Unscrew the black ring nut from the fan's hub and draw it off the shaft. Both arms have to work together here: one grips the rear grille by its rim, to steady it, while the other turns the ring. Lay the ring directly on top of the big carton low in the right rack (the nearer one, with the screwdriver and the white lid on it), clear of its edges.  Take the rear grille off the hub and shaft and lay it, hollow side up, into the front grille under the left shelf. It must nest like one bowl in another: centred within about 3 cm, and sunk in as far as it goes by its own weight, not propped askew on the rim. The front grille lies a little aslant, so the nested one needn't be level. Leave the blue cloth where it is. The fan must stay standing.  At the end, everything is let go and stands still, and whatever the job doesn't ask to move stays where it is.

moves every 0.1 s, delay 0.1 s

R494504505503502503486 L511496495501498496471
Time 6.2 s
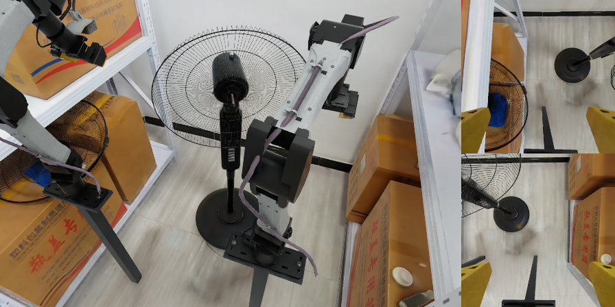C546 R556609390514590542595501467094 L388606449515588546595501468094

R487508510506503506486 L523491489502497492471
R479511513509504509489 L533486484502494488476
R473508513512505511495 L535481480504492486488
R472506512513506512500 L535479479504490484494
R477503508510505511500 L523483485503490487500
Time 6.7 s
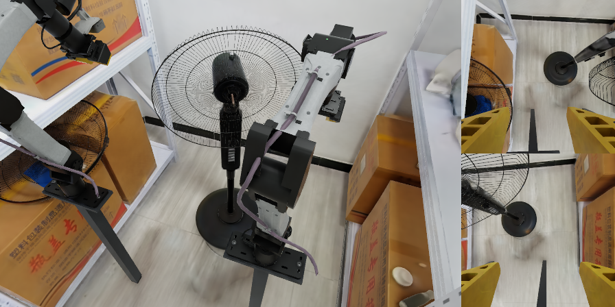C546 R552615395510587548593510464076 L400603445523585546595491469055

R477504509509505511500 L522484485502489487500
R476505512511505512500 L526482484503489486500
R472507513512505513500 L532479481503489484500
R478503507509504511500 L518483486503490487500
R478504507509504512500 L517482487502489486500
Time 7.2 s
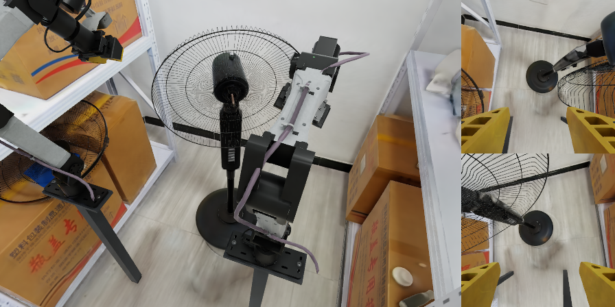C546 R544619400503582558588525460076 L414597438534580550594476475055

R477504511511505513500 L521481485502489485500
R473507511511505514500 L526479482502490483500
R471507511511505515500 L526477482502488481500
R472508511512506516500 L526476482502487480500
R474506509511506516500 L522478484502487482500
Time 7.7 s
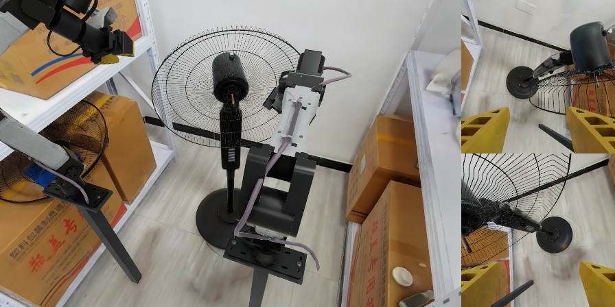C546 R535624407496571570580545460076 L428591429546570554588457480055

R474507508510506517500 L521478485501487481500
R474507509511506517500 L522477485501486480500
R476507507510505516500 L519479487501487482500
R477507506509505517500 L520481488501487482500
R476506507510505518500 L523480489501486481500
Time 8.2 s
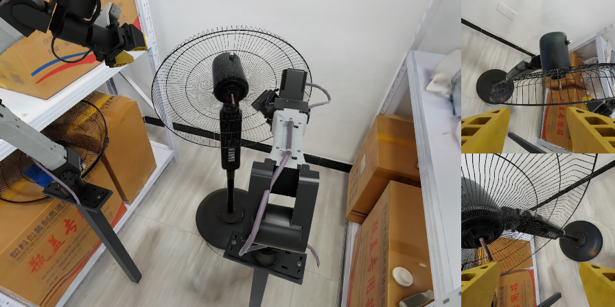C546 R527628411490559580569562463076 L440584421556559559578440486055

R478505505509504516500 L521485491501487483500
R479507504509505517500 L522487492500487483500
R479506506510505517500 L524486491501486482500
R482506504508505515500 L521488492501488485500
R484507502507506516500 L522491492500487485500
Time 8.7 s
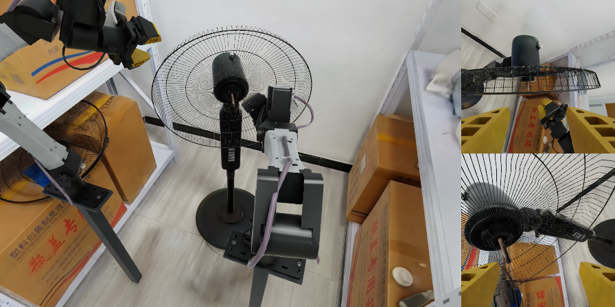C546 R518631415483543588553580471076 L453577414563543565562422491055

R484506504509506517500 L525489492500486483500
R487505502507506515500 L521491493500488485500
R487508501506506516500 L524493495500487485500
R486509503508506517500 L527491496501486482500
R488510502505505514500 L522494497501488486500
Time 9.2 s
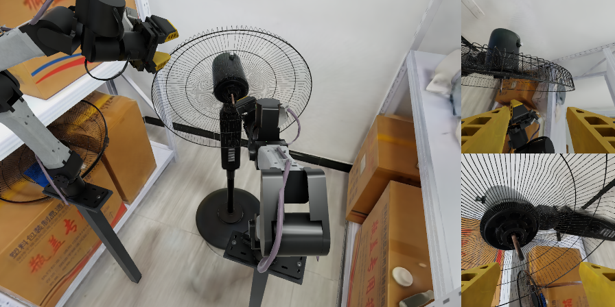C546 R510632418480522595533593485076 L468572409563527572541409498055

R489513501503506516500 L523499499501488487500
R488507501507506517500 L528497500500487484500
R491507500505506514500 L523500500500489488500
R491511499503506515500 L526504500500488489500
R491505500506506517500 L527497502500488484500
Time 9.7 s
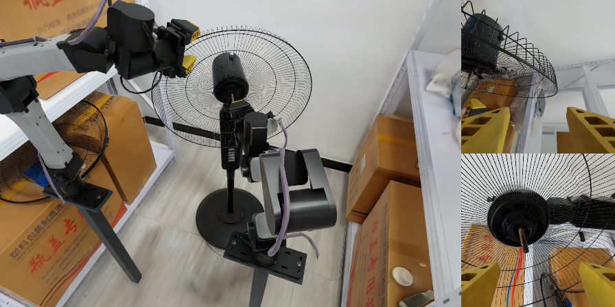C546 R504634418480510597516598493076 L480573408559517579525403502055

R492505500505505514500 L522494502500490486500
R496509500501505511500 L519496502500490488500
R498505499501504509500 L515492502500491487500
R498502499502503507500 L514491502500492487500
R498502499502503506500 L512494501500493490500
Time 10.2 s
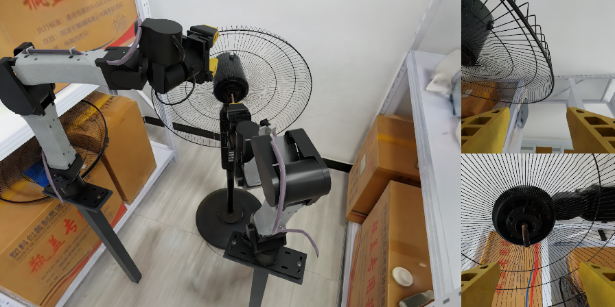C546 R501635419483500599500600500076 L491575409551506586506400504055

R498502499501502504500 L510494501500494493500
R499502499500502503500 L507493501500495494500
L506492500500496493500
L506492500500496493500
L507494500500496494500
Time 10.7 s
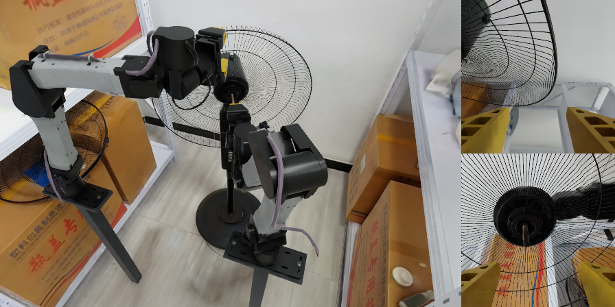C546 R500635419485498599495600501076 L495575409546502589497400504055

L507495500500497495500
L506495500500497496500
L503493500500498497500
L501492500
L499491500
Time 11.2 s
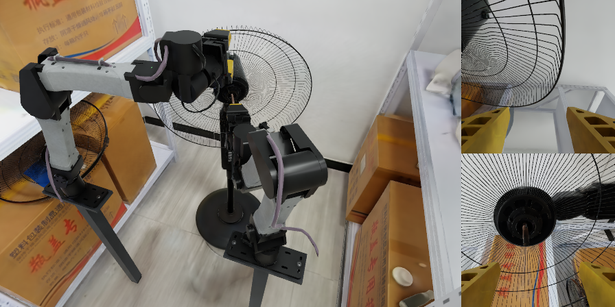C546 R500635419486498599495600501076 L498576410544500590493400504055

L499491500
L500492500
L500494500
L500497499
hold
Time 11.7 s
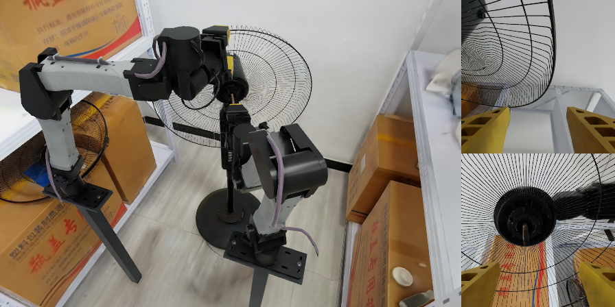C546 R500635419486498599495600501076 L498574410543499590490401504055

hold
hold
R500498509502500499500 L500498507500497501500
R500495518503500499500 L500496515499494501500
R500491531505500498500 L499494526498490501500
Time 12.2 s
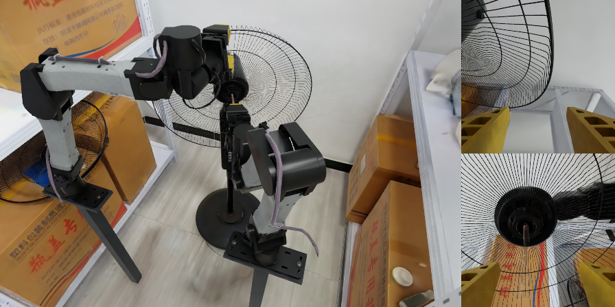C546 R500637420486499599495600501076 L498573410542500591492400504055

R499479538509500498500 L497494533497488499500
R500477538510500498500 L495494535497488497500
R499482531508500497500 L495496529497490496500
R500484526507500497500 L496498523498492496500
R500485523506500497500 L496500519499493496500
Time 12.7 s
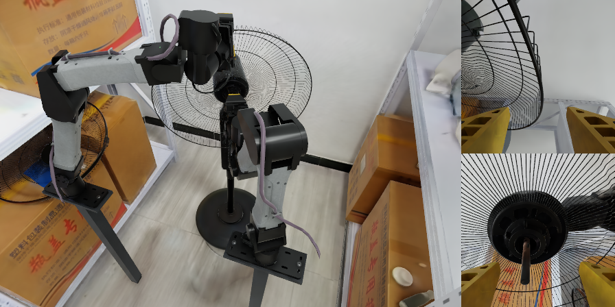C546 R499633432487491599495600509076 L498570420530502595493400505055

R501486520506500498500 L496502516499494498500
R501487516505500498500 L496502514499495499500
R501488514504500498500 L496501514499495498500
R501488514504500498500 L496501515499495498500
R500488515504500498500 L496502515499495499500
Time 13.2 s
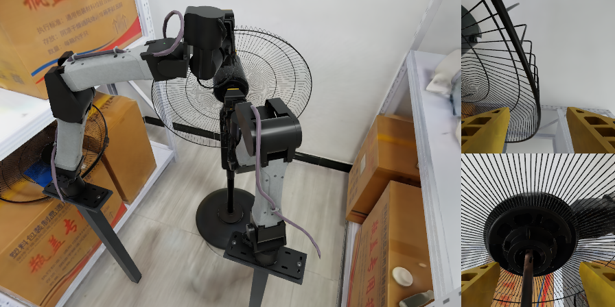C546 R499632437487488598496599512076 L498570424526502597492400505055

R501490515504500498500 L497503515499495499500
R501489513504500498500 L497503513499496499500
R502490510504500498500 L497503511499497498500
R502490507503500498500 L497502508499498498500
R502490507503500498500 L497502507
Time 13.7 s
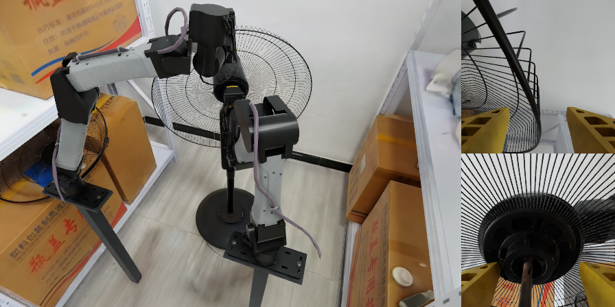C546 R498632439487487598496599513076 L498571427523503597492400505055

R502490506503500498500 L497502507
R502490506503500498500 L498502506
R502493505 L498502505
R501496503 L499501503
hold
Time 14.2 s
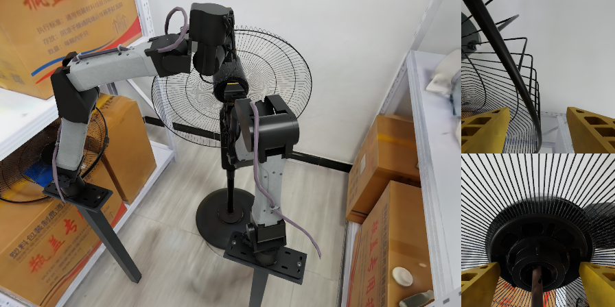C546 R499629441487484598497599516076 L497571428522503598491401505055

hold
hold
hold
hold
R500500500500500500467 L500501500500500501460
R500500500500500500467 L500501500500500501460
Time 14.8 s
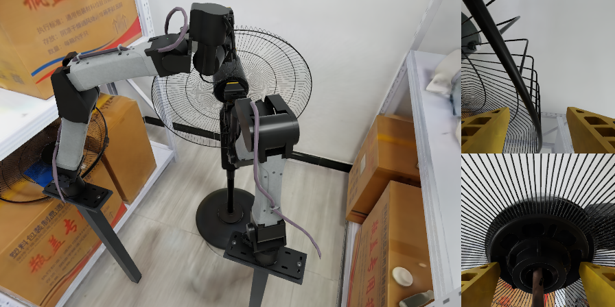C546 R499629441487484598498599516058 L497571428521503598490401506033

R500500500500500500485 L500500500500500500468
R500499500500500501494 L500500500500500500485
R500499500500500501494 L501502500
R500499500500500501494
R500499500500500501504
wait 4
R500499500503504478500
R500499500506508455500
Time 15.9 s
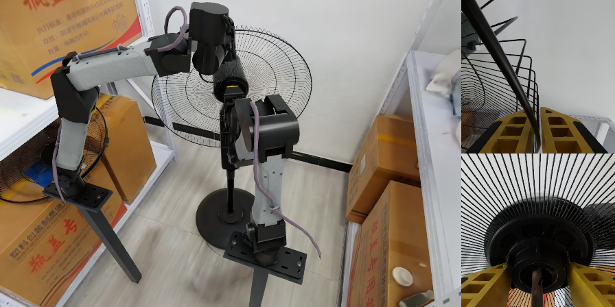C546 R499629441487485598499599515050 L497571428522503598490401506004

R500499500508511434500
R500499500510513423500
R500499500511514418500
R500499500511514417500
R500499500511514417500
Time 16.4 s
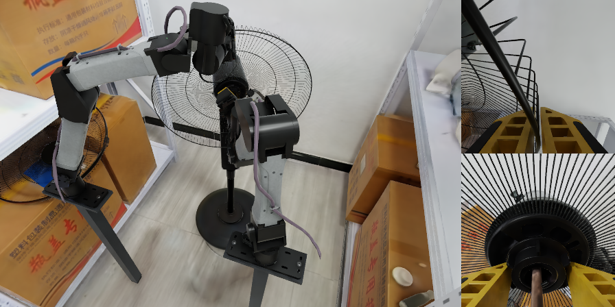C546 R499630441486485598569570520050 L497571428522503598490401506004

R500499500511514418500
R500499500511514418500
R500499500510514418500
R500499500510514418500
R499499500511515417500
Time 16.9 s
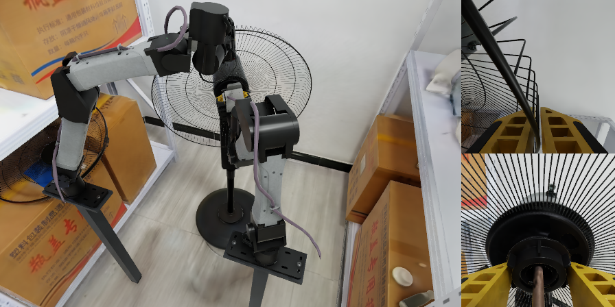C546 R500629441486485598597477511050 L497570428521503598491401505004

R500500497508511439500 L501502499
R500500495505507462500 L501502498
R501501492502504481500 L501502498
R501501490501502490500 L501502499
R501500492501501495500
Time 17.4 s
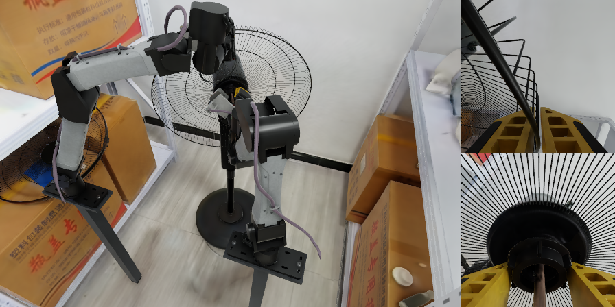C546 R500629440486486598568426499050 L497571428521503598491401505004

R500500494500501497500
R500500494
R500500494
R501500494
R501500494
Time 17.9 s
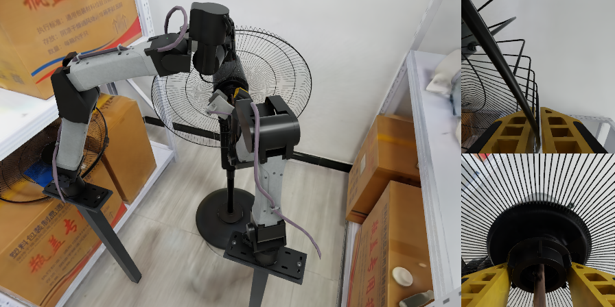C546 R500629440486486598564423498050 L497571428521503598491401505004

R501500494
R501500496
R501499498
hold
hold
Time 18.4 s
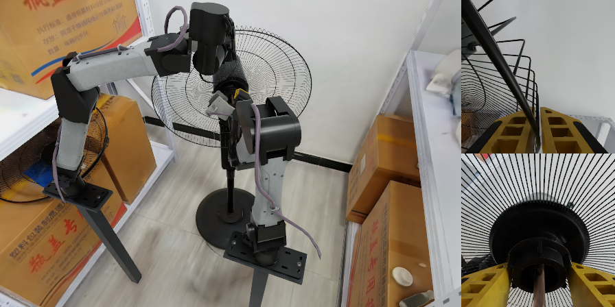C546 R500630439486486598564423499050 L497571428521503598491401505004

hold
R502501490500500503500
R503503480499500505500
R504505469498499509500
R502502464498497513500
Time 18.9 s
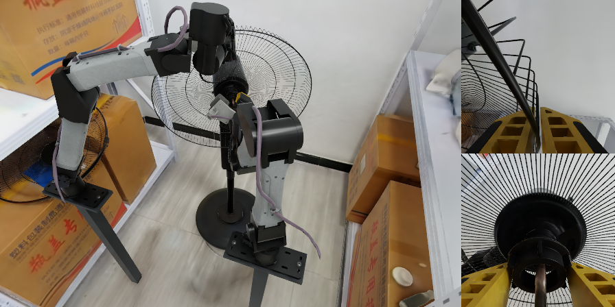C546 R502631434487488598565424500050 L497571428521503598491401505004

R507503464498499515500
R512505466497500517500
R524510478497505516500
R533512489496509514500
R538514497496511512500
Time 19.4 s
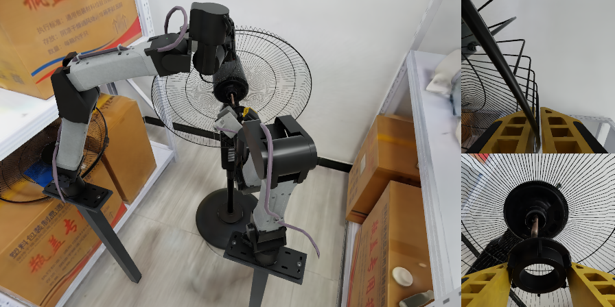C546 R509635420493492599577436500050 L497571428521503598491401505004

R540515498496513512500
R541516498496513512500
R539517499496512512500
R539519499495512511500
R539523499495513511500
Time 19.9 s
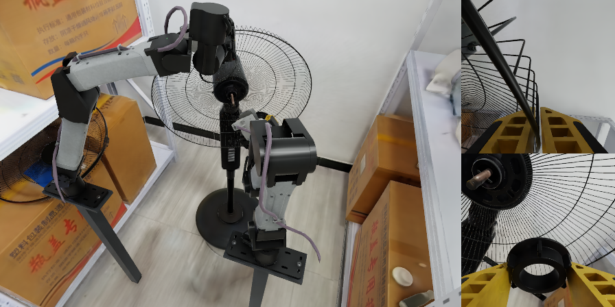C546 R526639419514496599583446487050 L497571428521503598491401505004

R538524499495512511500
R538526498495513512500
R539524497496513512500
R538523497496513511500
R539523497497513511500
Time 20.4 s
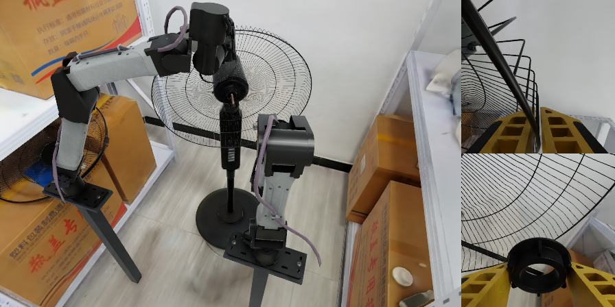C546 R542648417533506594585455473050 L497571428521503598491401505004

R539523498497513511500
R539523499498513511500
R539520500500512511500
R540520500500513511500
R540520499501513510500
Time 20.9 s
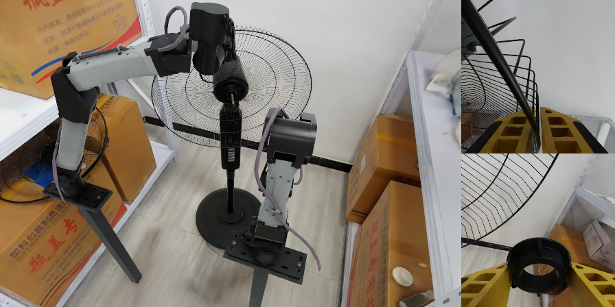C546 R557656413549515586583462460050 L497571428521503598491401505004

R527513502501508507500
R527516501501508507500
R531517500501510508500
R538523498501512509500
R528517499501509507500
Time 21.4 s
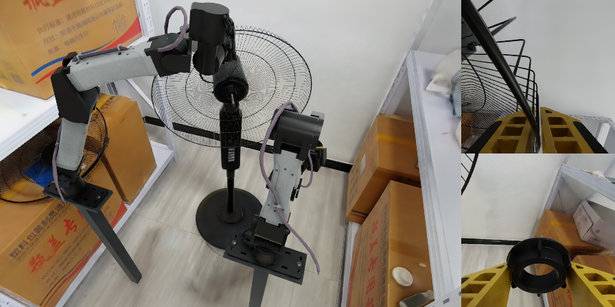C546 R571664410561522576578470446050 L497571428521503598491401505004

R528518498501509507500
R532519497502510508500
R539526494501512509500
R529521496501509507500
R528521496501509507500
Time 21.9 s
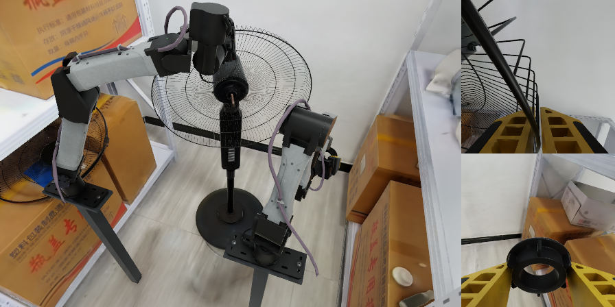C546 R583671407570527566571475434050 L497571428521503598491401505004

R531523495501510508500
R537528492501512509500
R528522494502509507500
R528522494502509506500
R531524492502510507500
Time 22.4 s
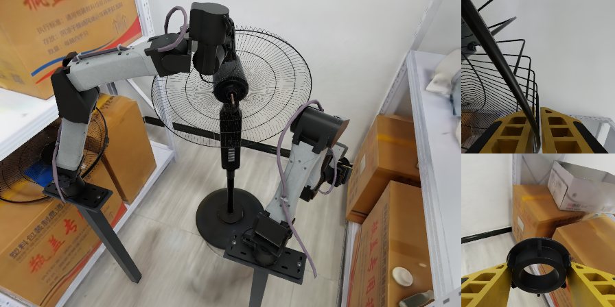C546 R594678404576533556564481425050 L497571428521503598491401505004

R537529489501512508500
R528523492502509506500
R528522492502509506500
R530525490502510506500
R536529487502512507500
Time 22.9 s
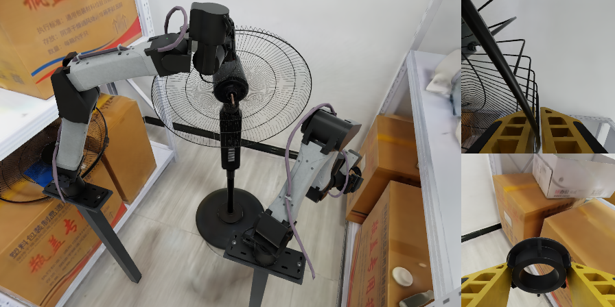C546 R606686399581539545553485417050 L497571428521503598491401505004

R527524490502509506500
R527524489502509506500
R531525488503509506500
R536529484502511507500
R526524488502509506500
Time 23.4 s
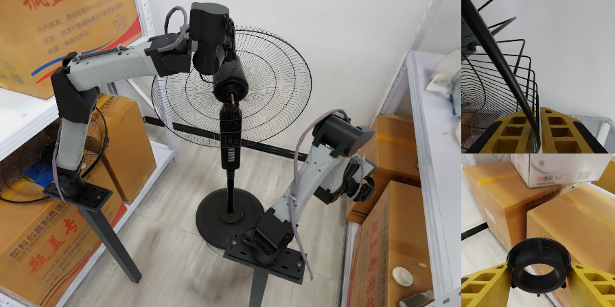C546 R618694393583545533542488410050 L497571428521503598491401505004

R526523488503509505500
R530525486503509505500
R536529482503511507500
R527524485502509506500
R527521487503508505500
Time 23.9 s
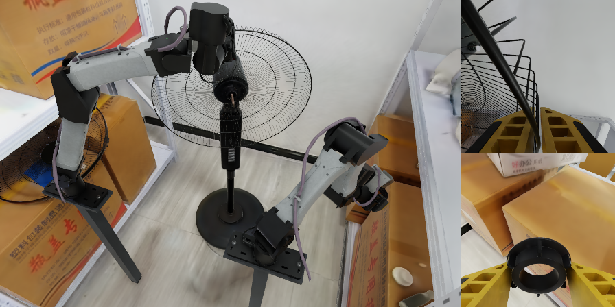C546 R628700387583550523531491405050 L497571428521503598491401505004

R530523485503509505500
R535527480503511506500
R526523483503509505500
R526521483504508505500
R529522481504509506500
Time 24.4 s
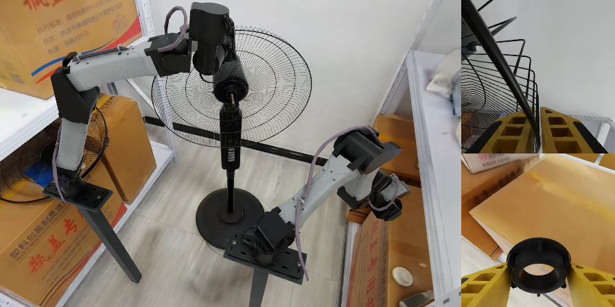C546 R640706381582555513519494402050 L497571428521503598491401505004

R535524478504510507500
R527520483504508505500
R524518486504506504500
R521518487504505505500
R521518488504505505500
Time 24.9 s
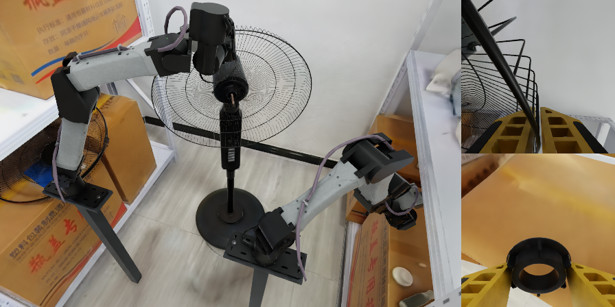C546 R650709373580560504508496400050 L497571428521503598491401505004

R520517487504505504500
R517516490504504504500
R513517493504503504500
R509516496504501503500
R507517497503501502500
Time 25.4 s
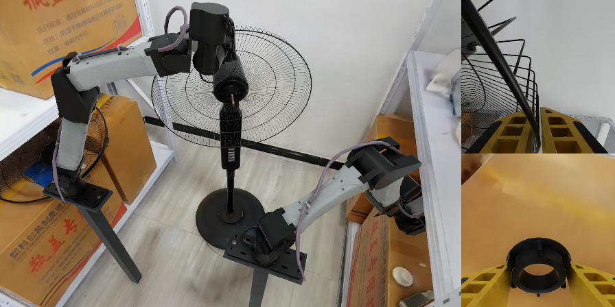C546 R656711369577563500502497400050 L497571428521503598491401505004

R506519497503500503500
R506521496503501503500
R507521495503501503500
R507520496503501503500
R505518498503500502500
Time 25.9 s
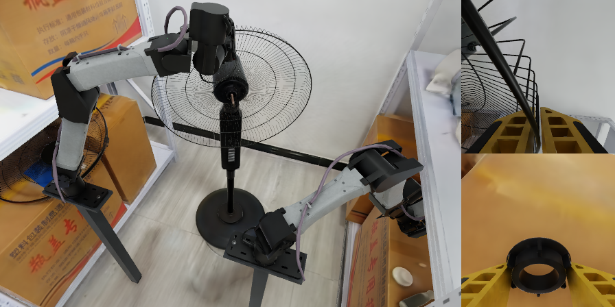C546 R658713367576564499500498400050 L497571428521503598491401505004

R503516499503500502500
R502515500
R502514500
R502514500
R502514500
R501513499
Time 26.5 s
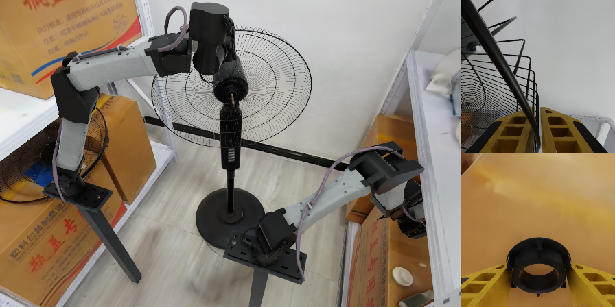C546 R659715367576565499500499400050 L497571428521503598491401505004

R500508499
R501502500
R501499501
R501499501
hold
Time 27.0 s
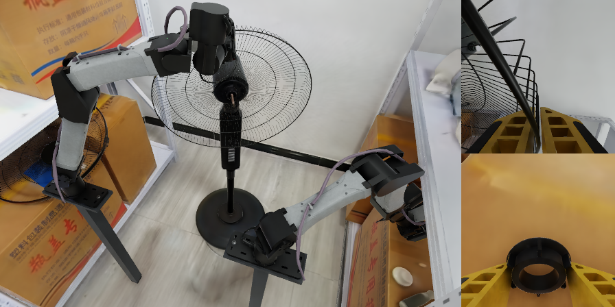C546 R659717367575566500500501400050 L497571428521503598491401505004

hold
R500502500
R500504500
R500506500
R500507500
R500506500
R501505500
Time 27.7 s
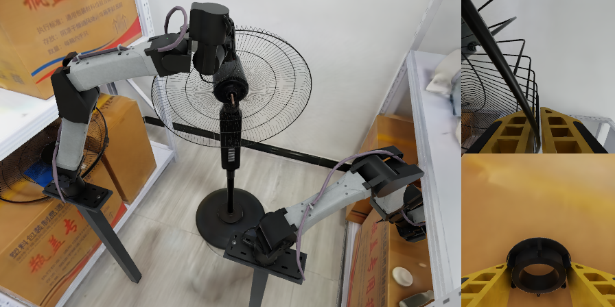C546 R659719367574567500500501400050 L497571428521503598491401505004

R501505500
R501505500
R500507500
R499509499
R498510499
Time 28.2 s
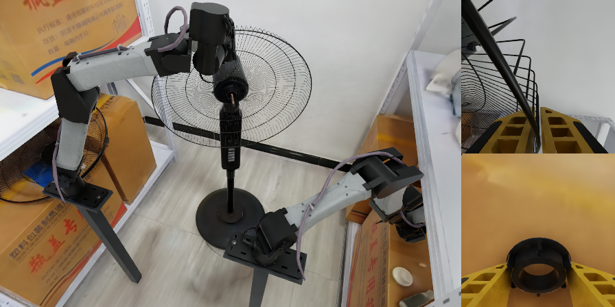C546 R660720367575566501500501400050 L497571428521503598491401505004

R500500500
R500500500500500500500
hold
hold
hold
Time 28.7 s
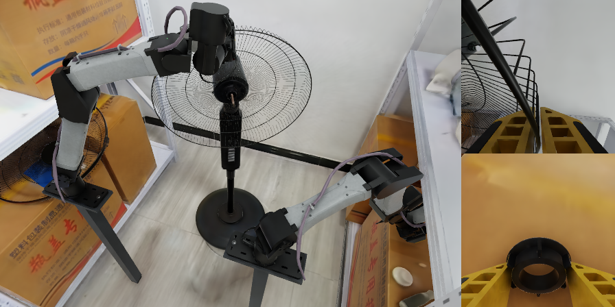C546 R660721367576565501500501400050 L497571428521503598491401505004

R499500500500500500524
R499500500500500500524
R499500500500500500513
hold
hold
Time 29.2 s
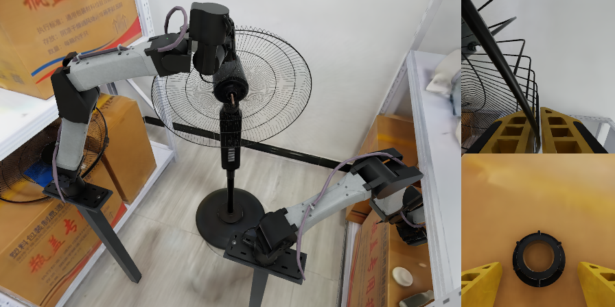C546 R660721367576565501500501400073 L497571428521503598491401505004

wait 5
R490498500 L501503493500502500498
R480494500 L502504485500504501498
R469489500 L503506472500507501498
R468475503 L504508460499509502498
R479472506501500497500 L503508463499508501497
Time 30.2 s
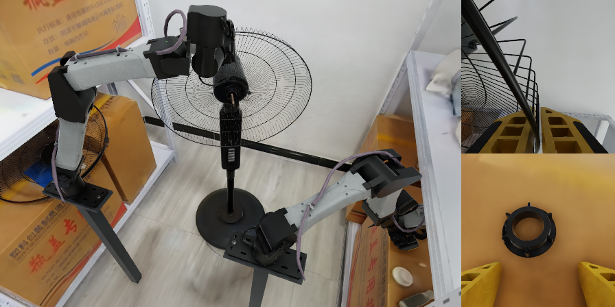C546 R649723365573568500499501400073 L497572425524503597492400505004

R480471508501500496500 L503506459499509500497
R476471506501501495500 L504506456499510500497
R500500500500500500500 L500500500500500500497
R500500500 L500500500500500500498
R504499501 L502499498
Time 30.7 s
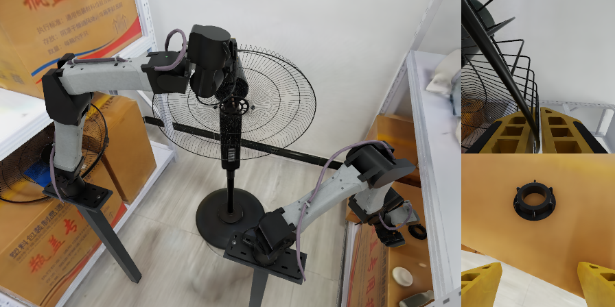C546 R643720366574568502500502400073 L499577416528504596495400506003

R497500499 L501499499
R498499500 L502499499
R498499500 L502499498
R499499500 L502499499
R494494500 L500494499500502499498
R490489500 L497488500500502498498
R486482500 L496487493500504498498
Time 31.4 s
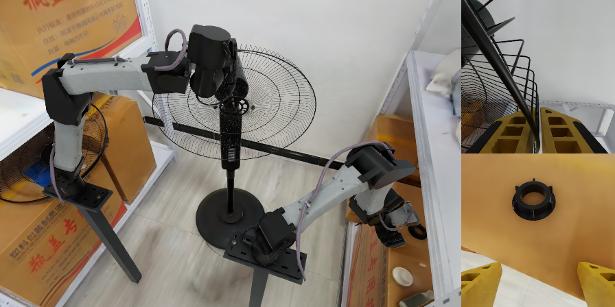C546 R640722365572569501500501400073 L499577416528504596495400506003

R490471503501500496500 L496486486500506498498
R491465508502500494500 L497487476500508498498
R487468510501501494500 L497489470499509499498
R491476507500501495500 L497488471499509499498
R491480505500502495500 L496487472499509498498
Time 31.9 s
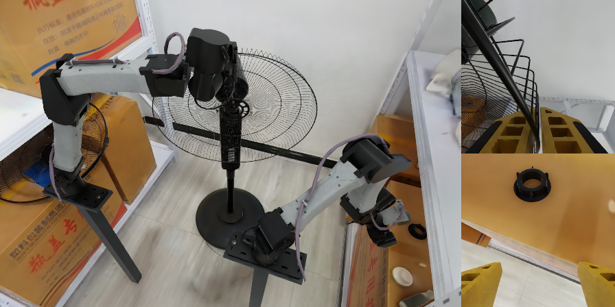C546 R632718365572570501501501400073 L501578411532505595498400506003

R491481503500502495500 L493483477500507496498
R490480504500502495500 L487476481500504494498
R495480505500501495500 L484471484500502494498
R497481505500501495500 L481466490500500493498
R499481504500502495500 L480464495500499492498
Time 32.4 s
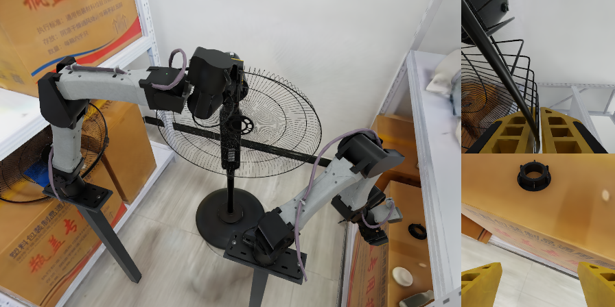C546 R625716365573569501501500400073 L505585403542508591503400508003

R498482505500502496500 L480463498500498492498
R498482505501501496500 L480463498501498492498
R498482505501501495500 L480462498501498492498
R499483504501501495500 L480463498501498492498
R502485504500501496500 L479466499501498494498
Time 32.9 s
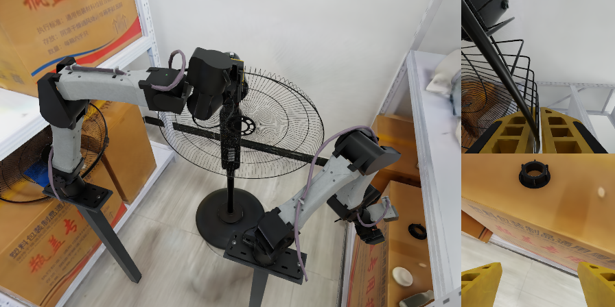C546 R622715366573568500501499400073 L505584402542507590501400508003

R504485504500501496500 L480467501500498494498
R506484504501501496500 L483472503500498494498
R506485504501501496500 L490482502500499496498
R506485504501501496500 L498493500
R505486504501501496500 L504501499
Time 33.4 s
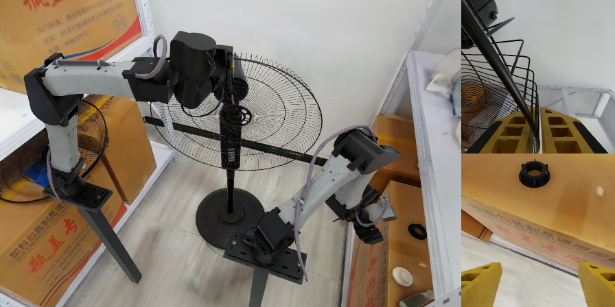C546 R621714366573568500501499400073 L499575402540504592496400506003

R504488504500501497500 L505503499
R502493502 L505503498
R501498500 L505503498
L505504499
L505504499
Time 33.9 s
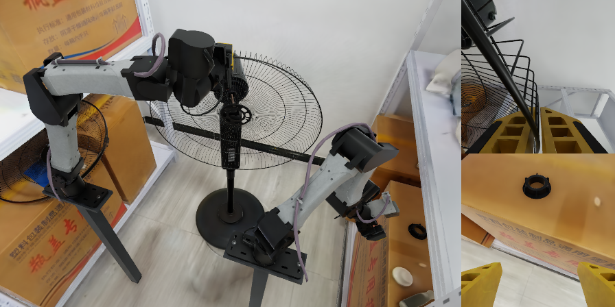C546 R623711367576565500500500400073 L499574402540504592496400506003

L504505499
L504504499
L503504499
L503504500
L502504500
L502504500
L502504500
L502504500
L502504500
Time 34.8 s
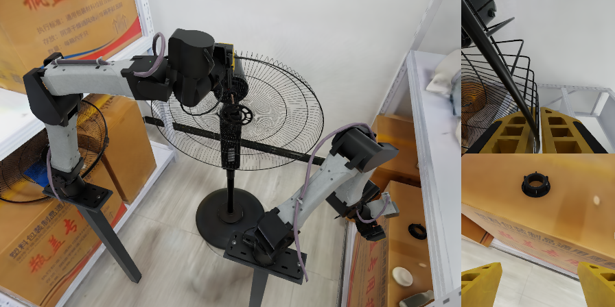C546 R623711367575566499500499400073 L499575402541504591496400507003

L501503500
hold
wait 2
L499504501500502504498
L498508501499505507498
L495513503499509513498
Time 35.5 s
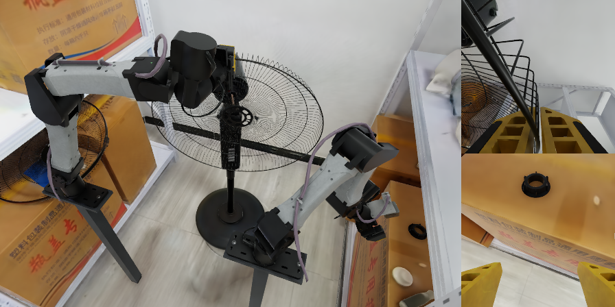C546 R623711367575566499500499400073 L500576402542506591498400507003

L492513504498513515498
L487512505497515516498
L481507509496515516498
L478504511496514516498
L479506511497514517498
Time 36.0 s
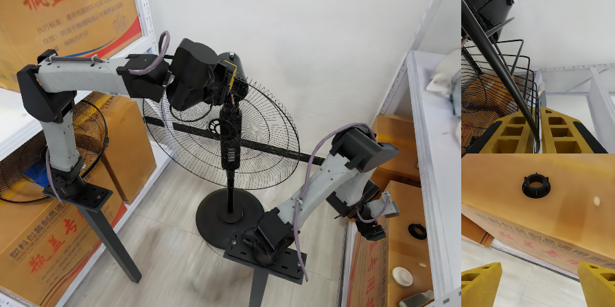C546 R623711367576566499500499400073 L500587401555522581525404510003

L480510509498515519498
L481514508499516521498
L481516508500517522498
L481516508500517522498
L480516507501518522498
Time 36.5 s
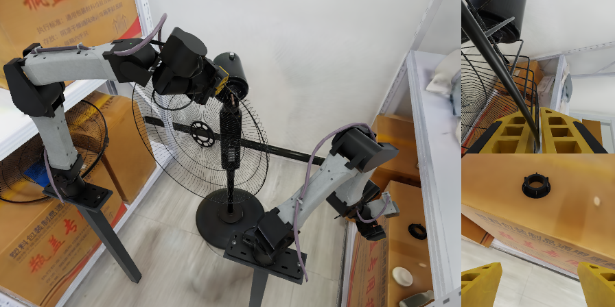C546 R623711367576566499500499400073 L494595404561545565551415510003

L479516506501518522498
L478516506502519522498
L478517506502519523498
L478518506503520523498
L477518505503520523498
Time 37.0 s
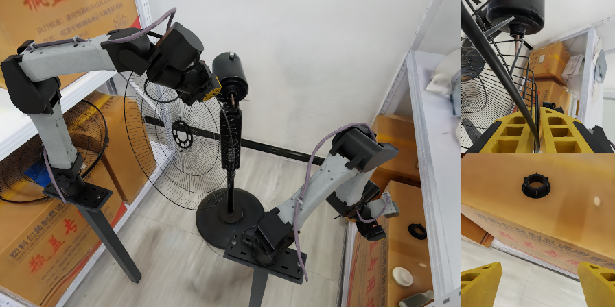C546 R623711367576566499500499400073 L488605405558565549574433502003

L478516505503521521498
L478516506503521521498
L477516507503521521498
L477517507504521521498
L478519508503522521498
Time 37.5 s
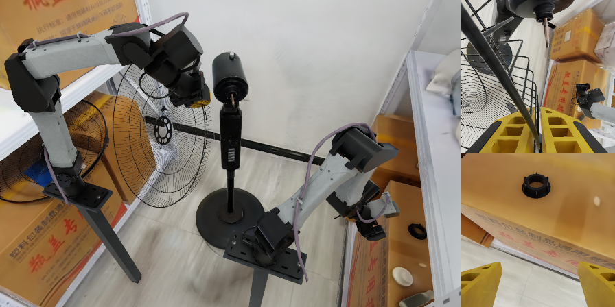C546 R623711367576566499500499400073 L480615406547581534588454487003

L479520508503522521498
L478524509503522522498
L479528510502522523498
L479531512502522523498
L478531513501522523498
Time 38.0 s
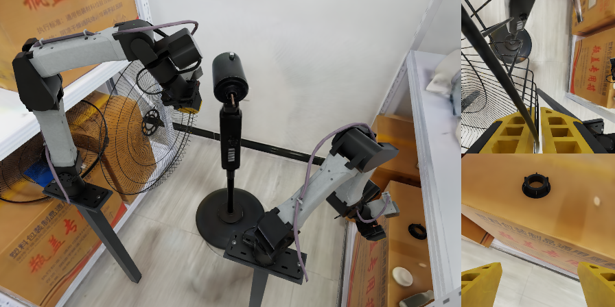C546 R623711367576566499500499400073 L473622406534592521591473470003

L478530513501522522498
L478530513501522521498
L478529515501520520498
L477530516501519520498
L474531516500518520498
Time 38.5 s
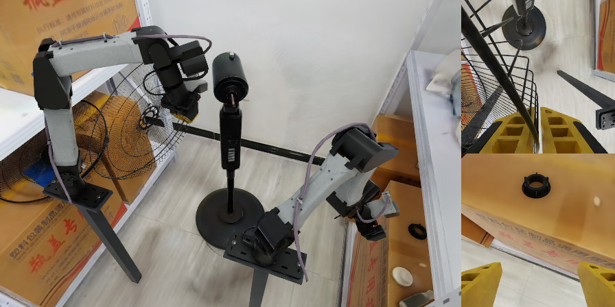C546 R623711367576566499500499400073 L467633409516598508585490449003

L472532517500517520498
L470532517500515520498
L467534517500514521498
L464534517500512522498
L462533518499511521498
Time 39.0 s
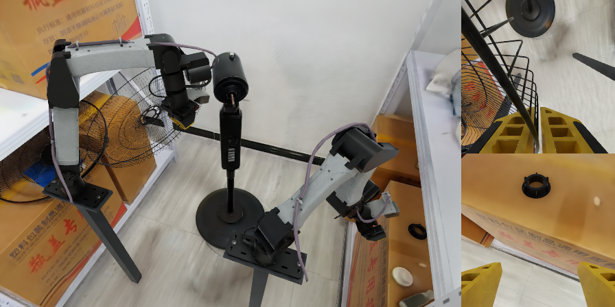C546 R623711367576566499500499400073 L462641412504600502577498436003

L458531519500510521498
L455530520500509520498
L451528520501507520498
L449527521501505519498
L448523522503504518498
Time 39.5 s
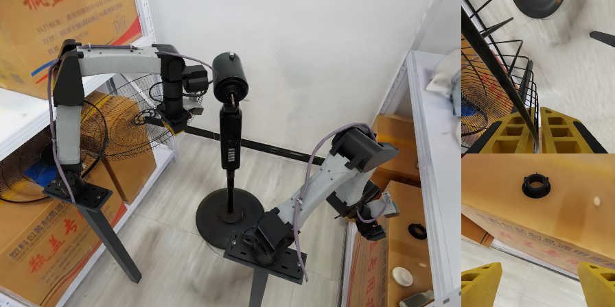C546 R623711367576566499500499400073 L452651415488599495570504429003

L448519523504503517498
L446514522505501515498
L444511522506500514498
L442506522507499513498
L441502521507498512498
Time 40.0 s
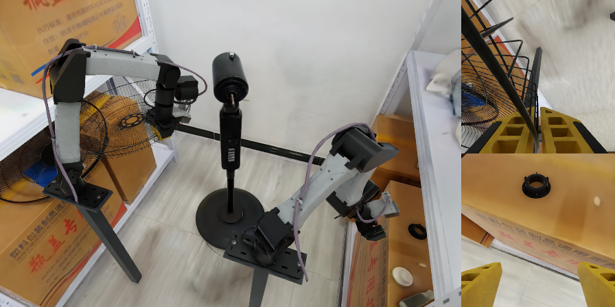C546 R623711367576566499500499400073 L438661420477597489570509429003

L441501521508497512498
L440502519507496512498
L439503518507496512498
L438503517507495511498
L439502515507495511498
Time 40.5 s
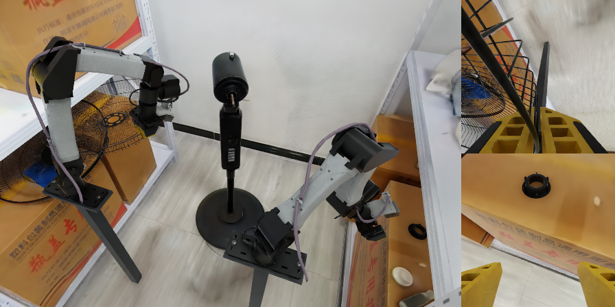C546 R623711367576566499500499400073 L420664427474596488576513436003

L439501512506495511498
L440502510506495511498
L440503509506495511498
L440504508506495511498
L440505506505495511498
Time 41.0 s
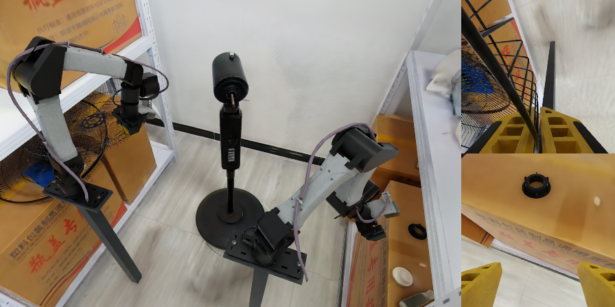C546 R623711367576566499500499400073 L404667431475596488582514445003

L440506504505495512498
L441507502505495512498
L441508501506496512498
L441509500506496512498
L442510498506496512498
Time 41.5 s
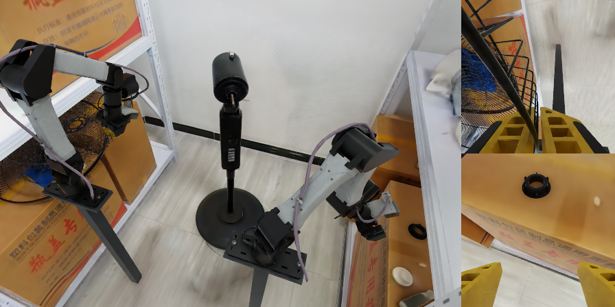C546 R623711367576566499500499400073 L389672434477597491588516456003

L443512496506496512498
L445515494507495511498
L448516491507495511498
L458510490504498512498
L464510487503498511498
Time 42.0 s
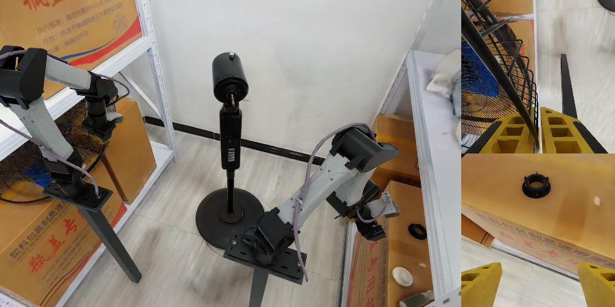C546 R623711367576566499500499400073 L375680434479598497592518466003

L468512489505498510498
L469512489505498509498
L472509487503498510498
L476507486502498509498
L478506488502498509498
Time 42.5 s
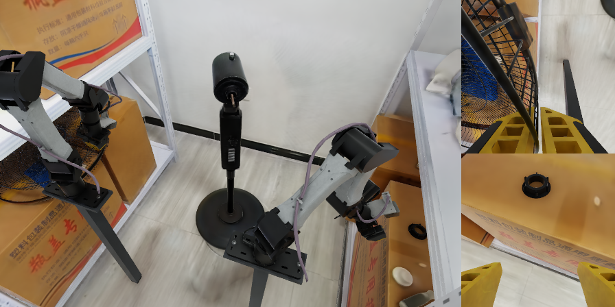C546 R623711367576566499500499400073 L371686433480598502593519470003

L479505489502498508498
L479505489502498508498
L480505488502498508498
L481505488502499509498
L481504489501499509498
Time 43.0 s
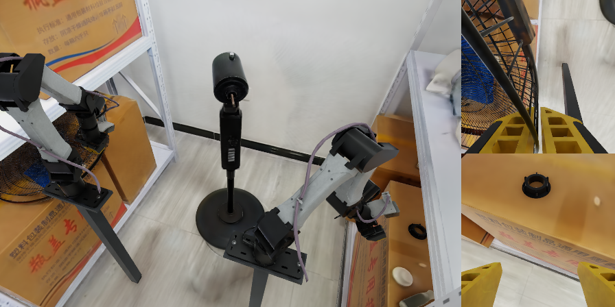C546 R623711367576566499500499400073 L370689432482598505594518473003

L481502490500499509498
L482499491500499509498
L482499491500499510498
L483498491500499510498
L483498492500499510498
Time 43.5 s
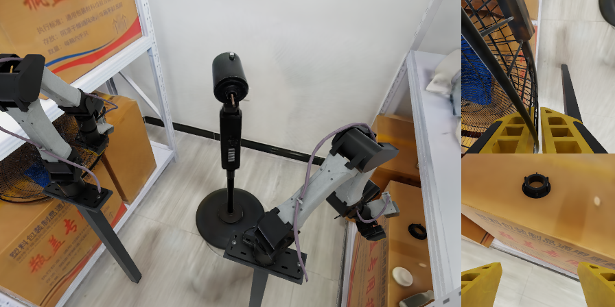C546 R623711367576566499500499400073 L369691431483598506595518473003

L483498492500499510498
L483498494500499510498
L485497496500499509498
L488497499500500507498
L491498500500500505498
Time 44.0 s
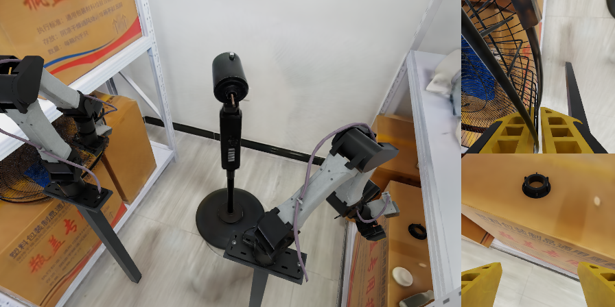C546 R623711367576566499500499400073 L366690429478597506594523474003

L494499500500500503498
L497500500
L500500500
hold
hold
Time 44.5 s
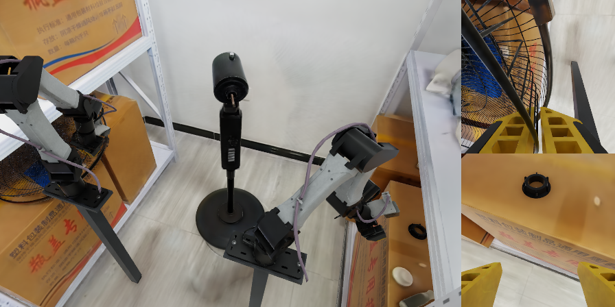C546 R623711367576566499500499400073 L365690429475597506593526474003

hold
L500504501499500499498
L499508503498501498498
L499510503498501498498
L500513500497501497498
L502510499497501497498
L503510499497501498498
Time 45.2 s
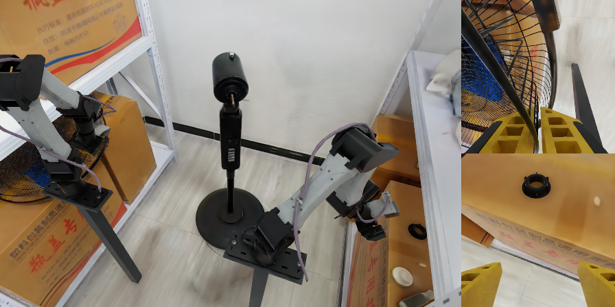C546 R623711367576566499500499400073 L364692431475597508593526474003

L503511498496501498498
L503513499497501498498
L504513499497501498498
L504510498497501498498
L503508496497500498498
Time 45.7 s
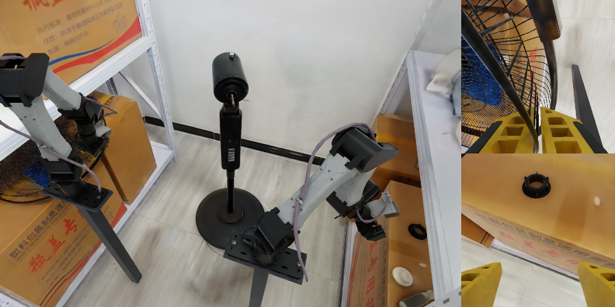C546 R623711367576566499500499400073 L364694432475597507593526474003

L503506496497500498498
L503506496497500498498
L503506496497500498498
L503506496497500498498
L503504497
L503503498
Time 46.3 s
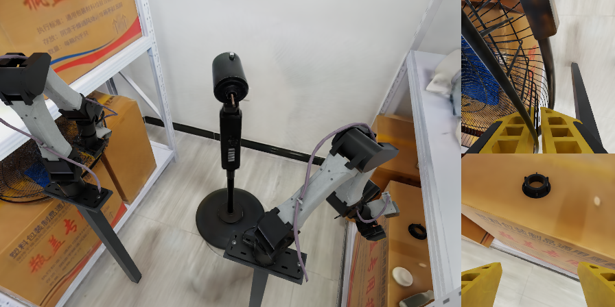C546 R623711367576566499500499400073 L364695432476597506593525473004

L503502498
L503502498
L503502498
L503501499
L503501499
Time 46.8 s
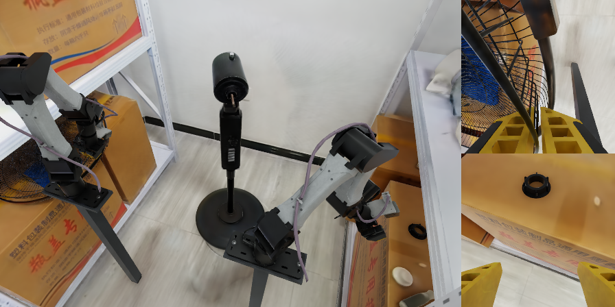C546 R623711367576566499500499400073 L364696431476597505593524474004

L502499501
L499498503
L499498503
L499498503
L499498503
L499498503
L499498502
L499498502
L498498502
L498498502
L499498502
L499498502
L499498502501501501520
L499498502501501501520
L501500501500500499513
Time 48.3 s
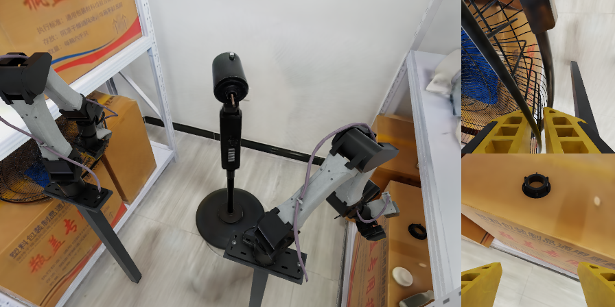C546 R623711367576566499500499400073 L362695432472596506592528473022

L508505497499500495500
L508505498499499494500
L508505497499499494500
L508505497499499495512
L507504497498500495512
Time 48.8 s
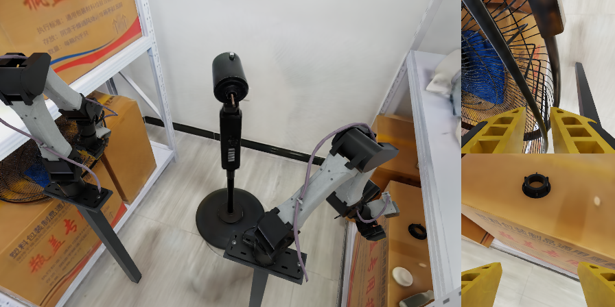C546 R623711367576566499500499400073 L363695432473596506592527473028

L506504497498500496506
L504503497498500497500
L502502498
L501501498
hold
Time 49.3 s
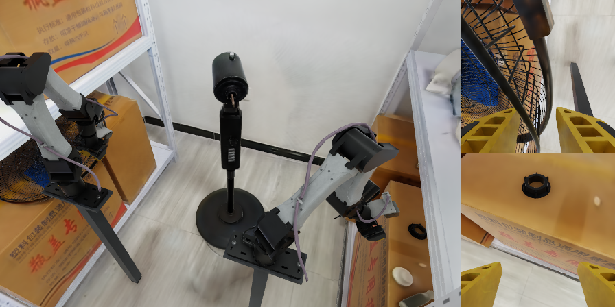C546 R623711367576566499500499400073 L364696432477597506593524472034

hold
L502490499
L504479499
L509464501
L514453507506499501500
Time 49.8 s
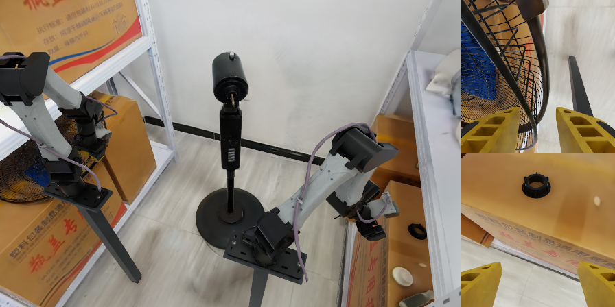C546 R623711367576566499500499400073 L365691428477597499593522471034

L521445509507499501512
L525442507507498500512
L522450507507497500510
L518459507508496500505
L510476505506496500500
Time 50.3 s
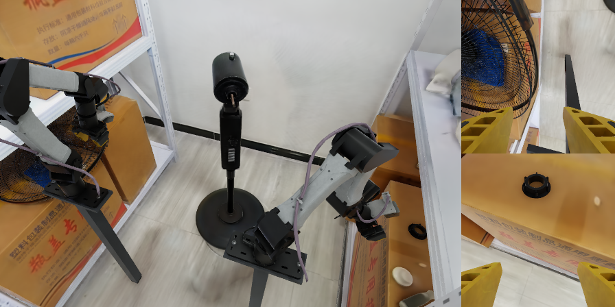C546 R623711367576566499500499400073 L374670429477597502593523470049

L505487504505497501500
L501494503504498501500
L500495502503499501500
L499495502503499501500
L499495502
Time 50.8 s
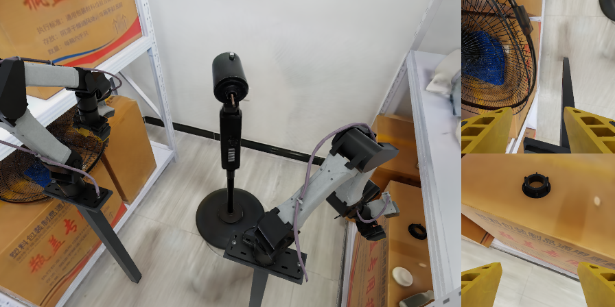C546 R623711367576566499500499400073 L376668430477597503593523473049

L499495502
L499497501
L499498501
hold
hold
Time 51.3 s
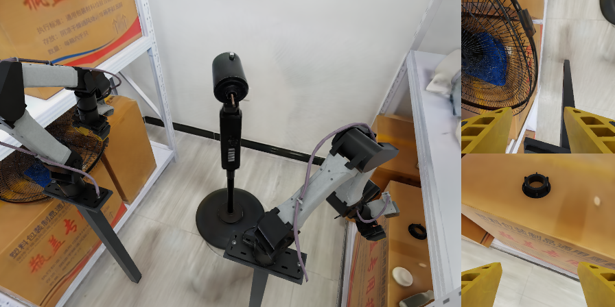C546 R623711367576566499500499400073 L375667430476597506593524474049

hold
hold
hold
hold
hold
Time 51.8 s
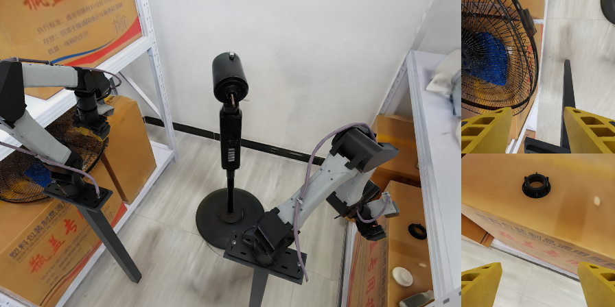C546 R623711367576566499500499400073 L375667430476597506593524474049

hold
hold
hold
hold
hold
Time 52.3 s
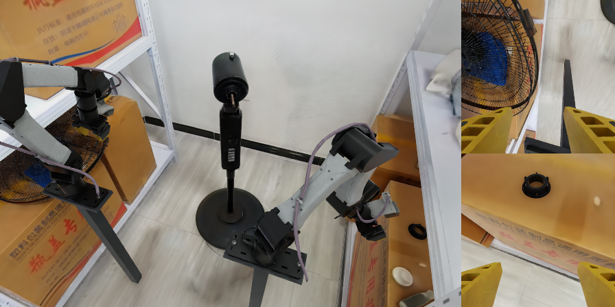C546 R623711367575566499500499400073 L375667430476597506593524474049

hold
hold
hold
hold
hold
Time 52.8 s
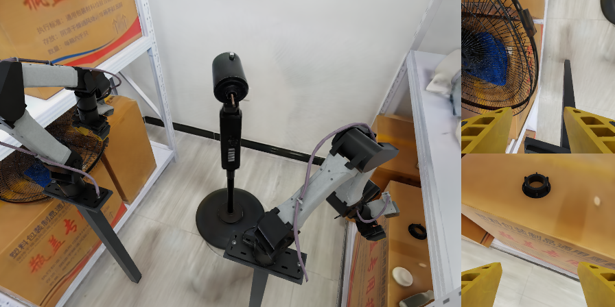C546 R623711367575566499500499400073 L375667430476597506593524474049

done
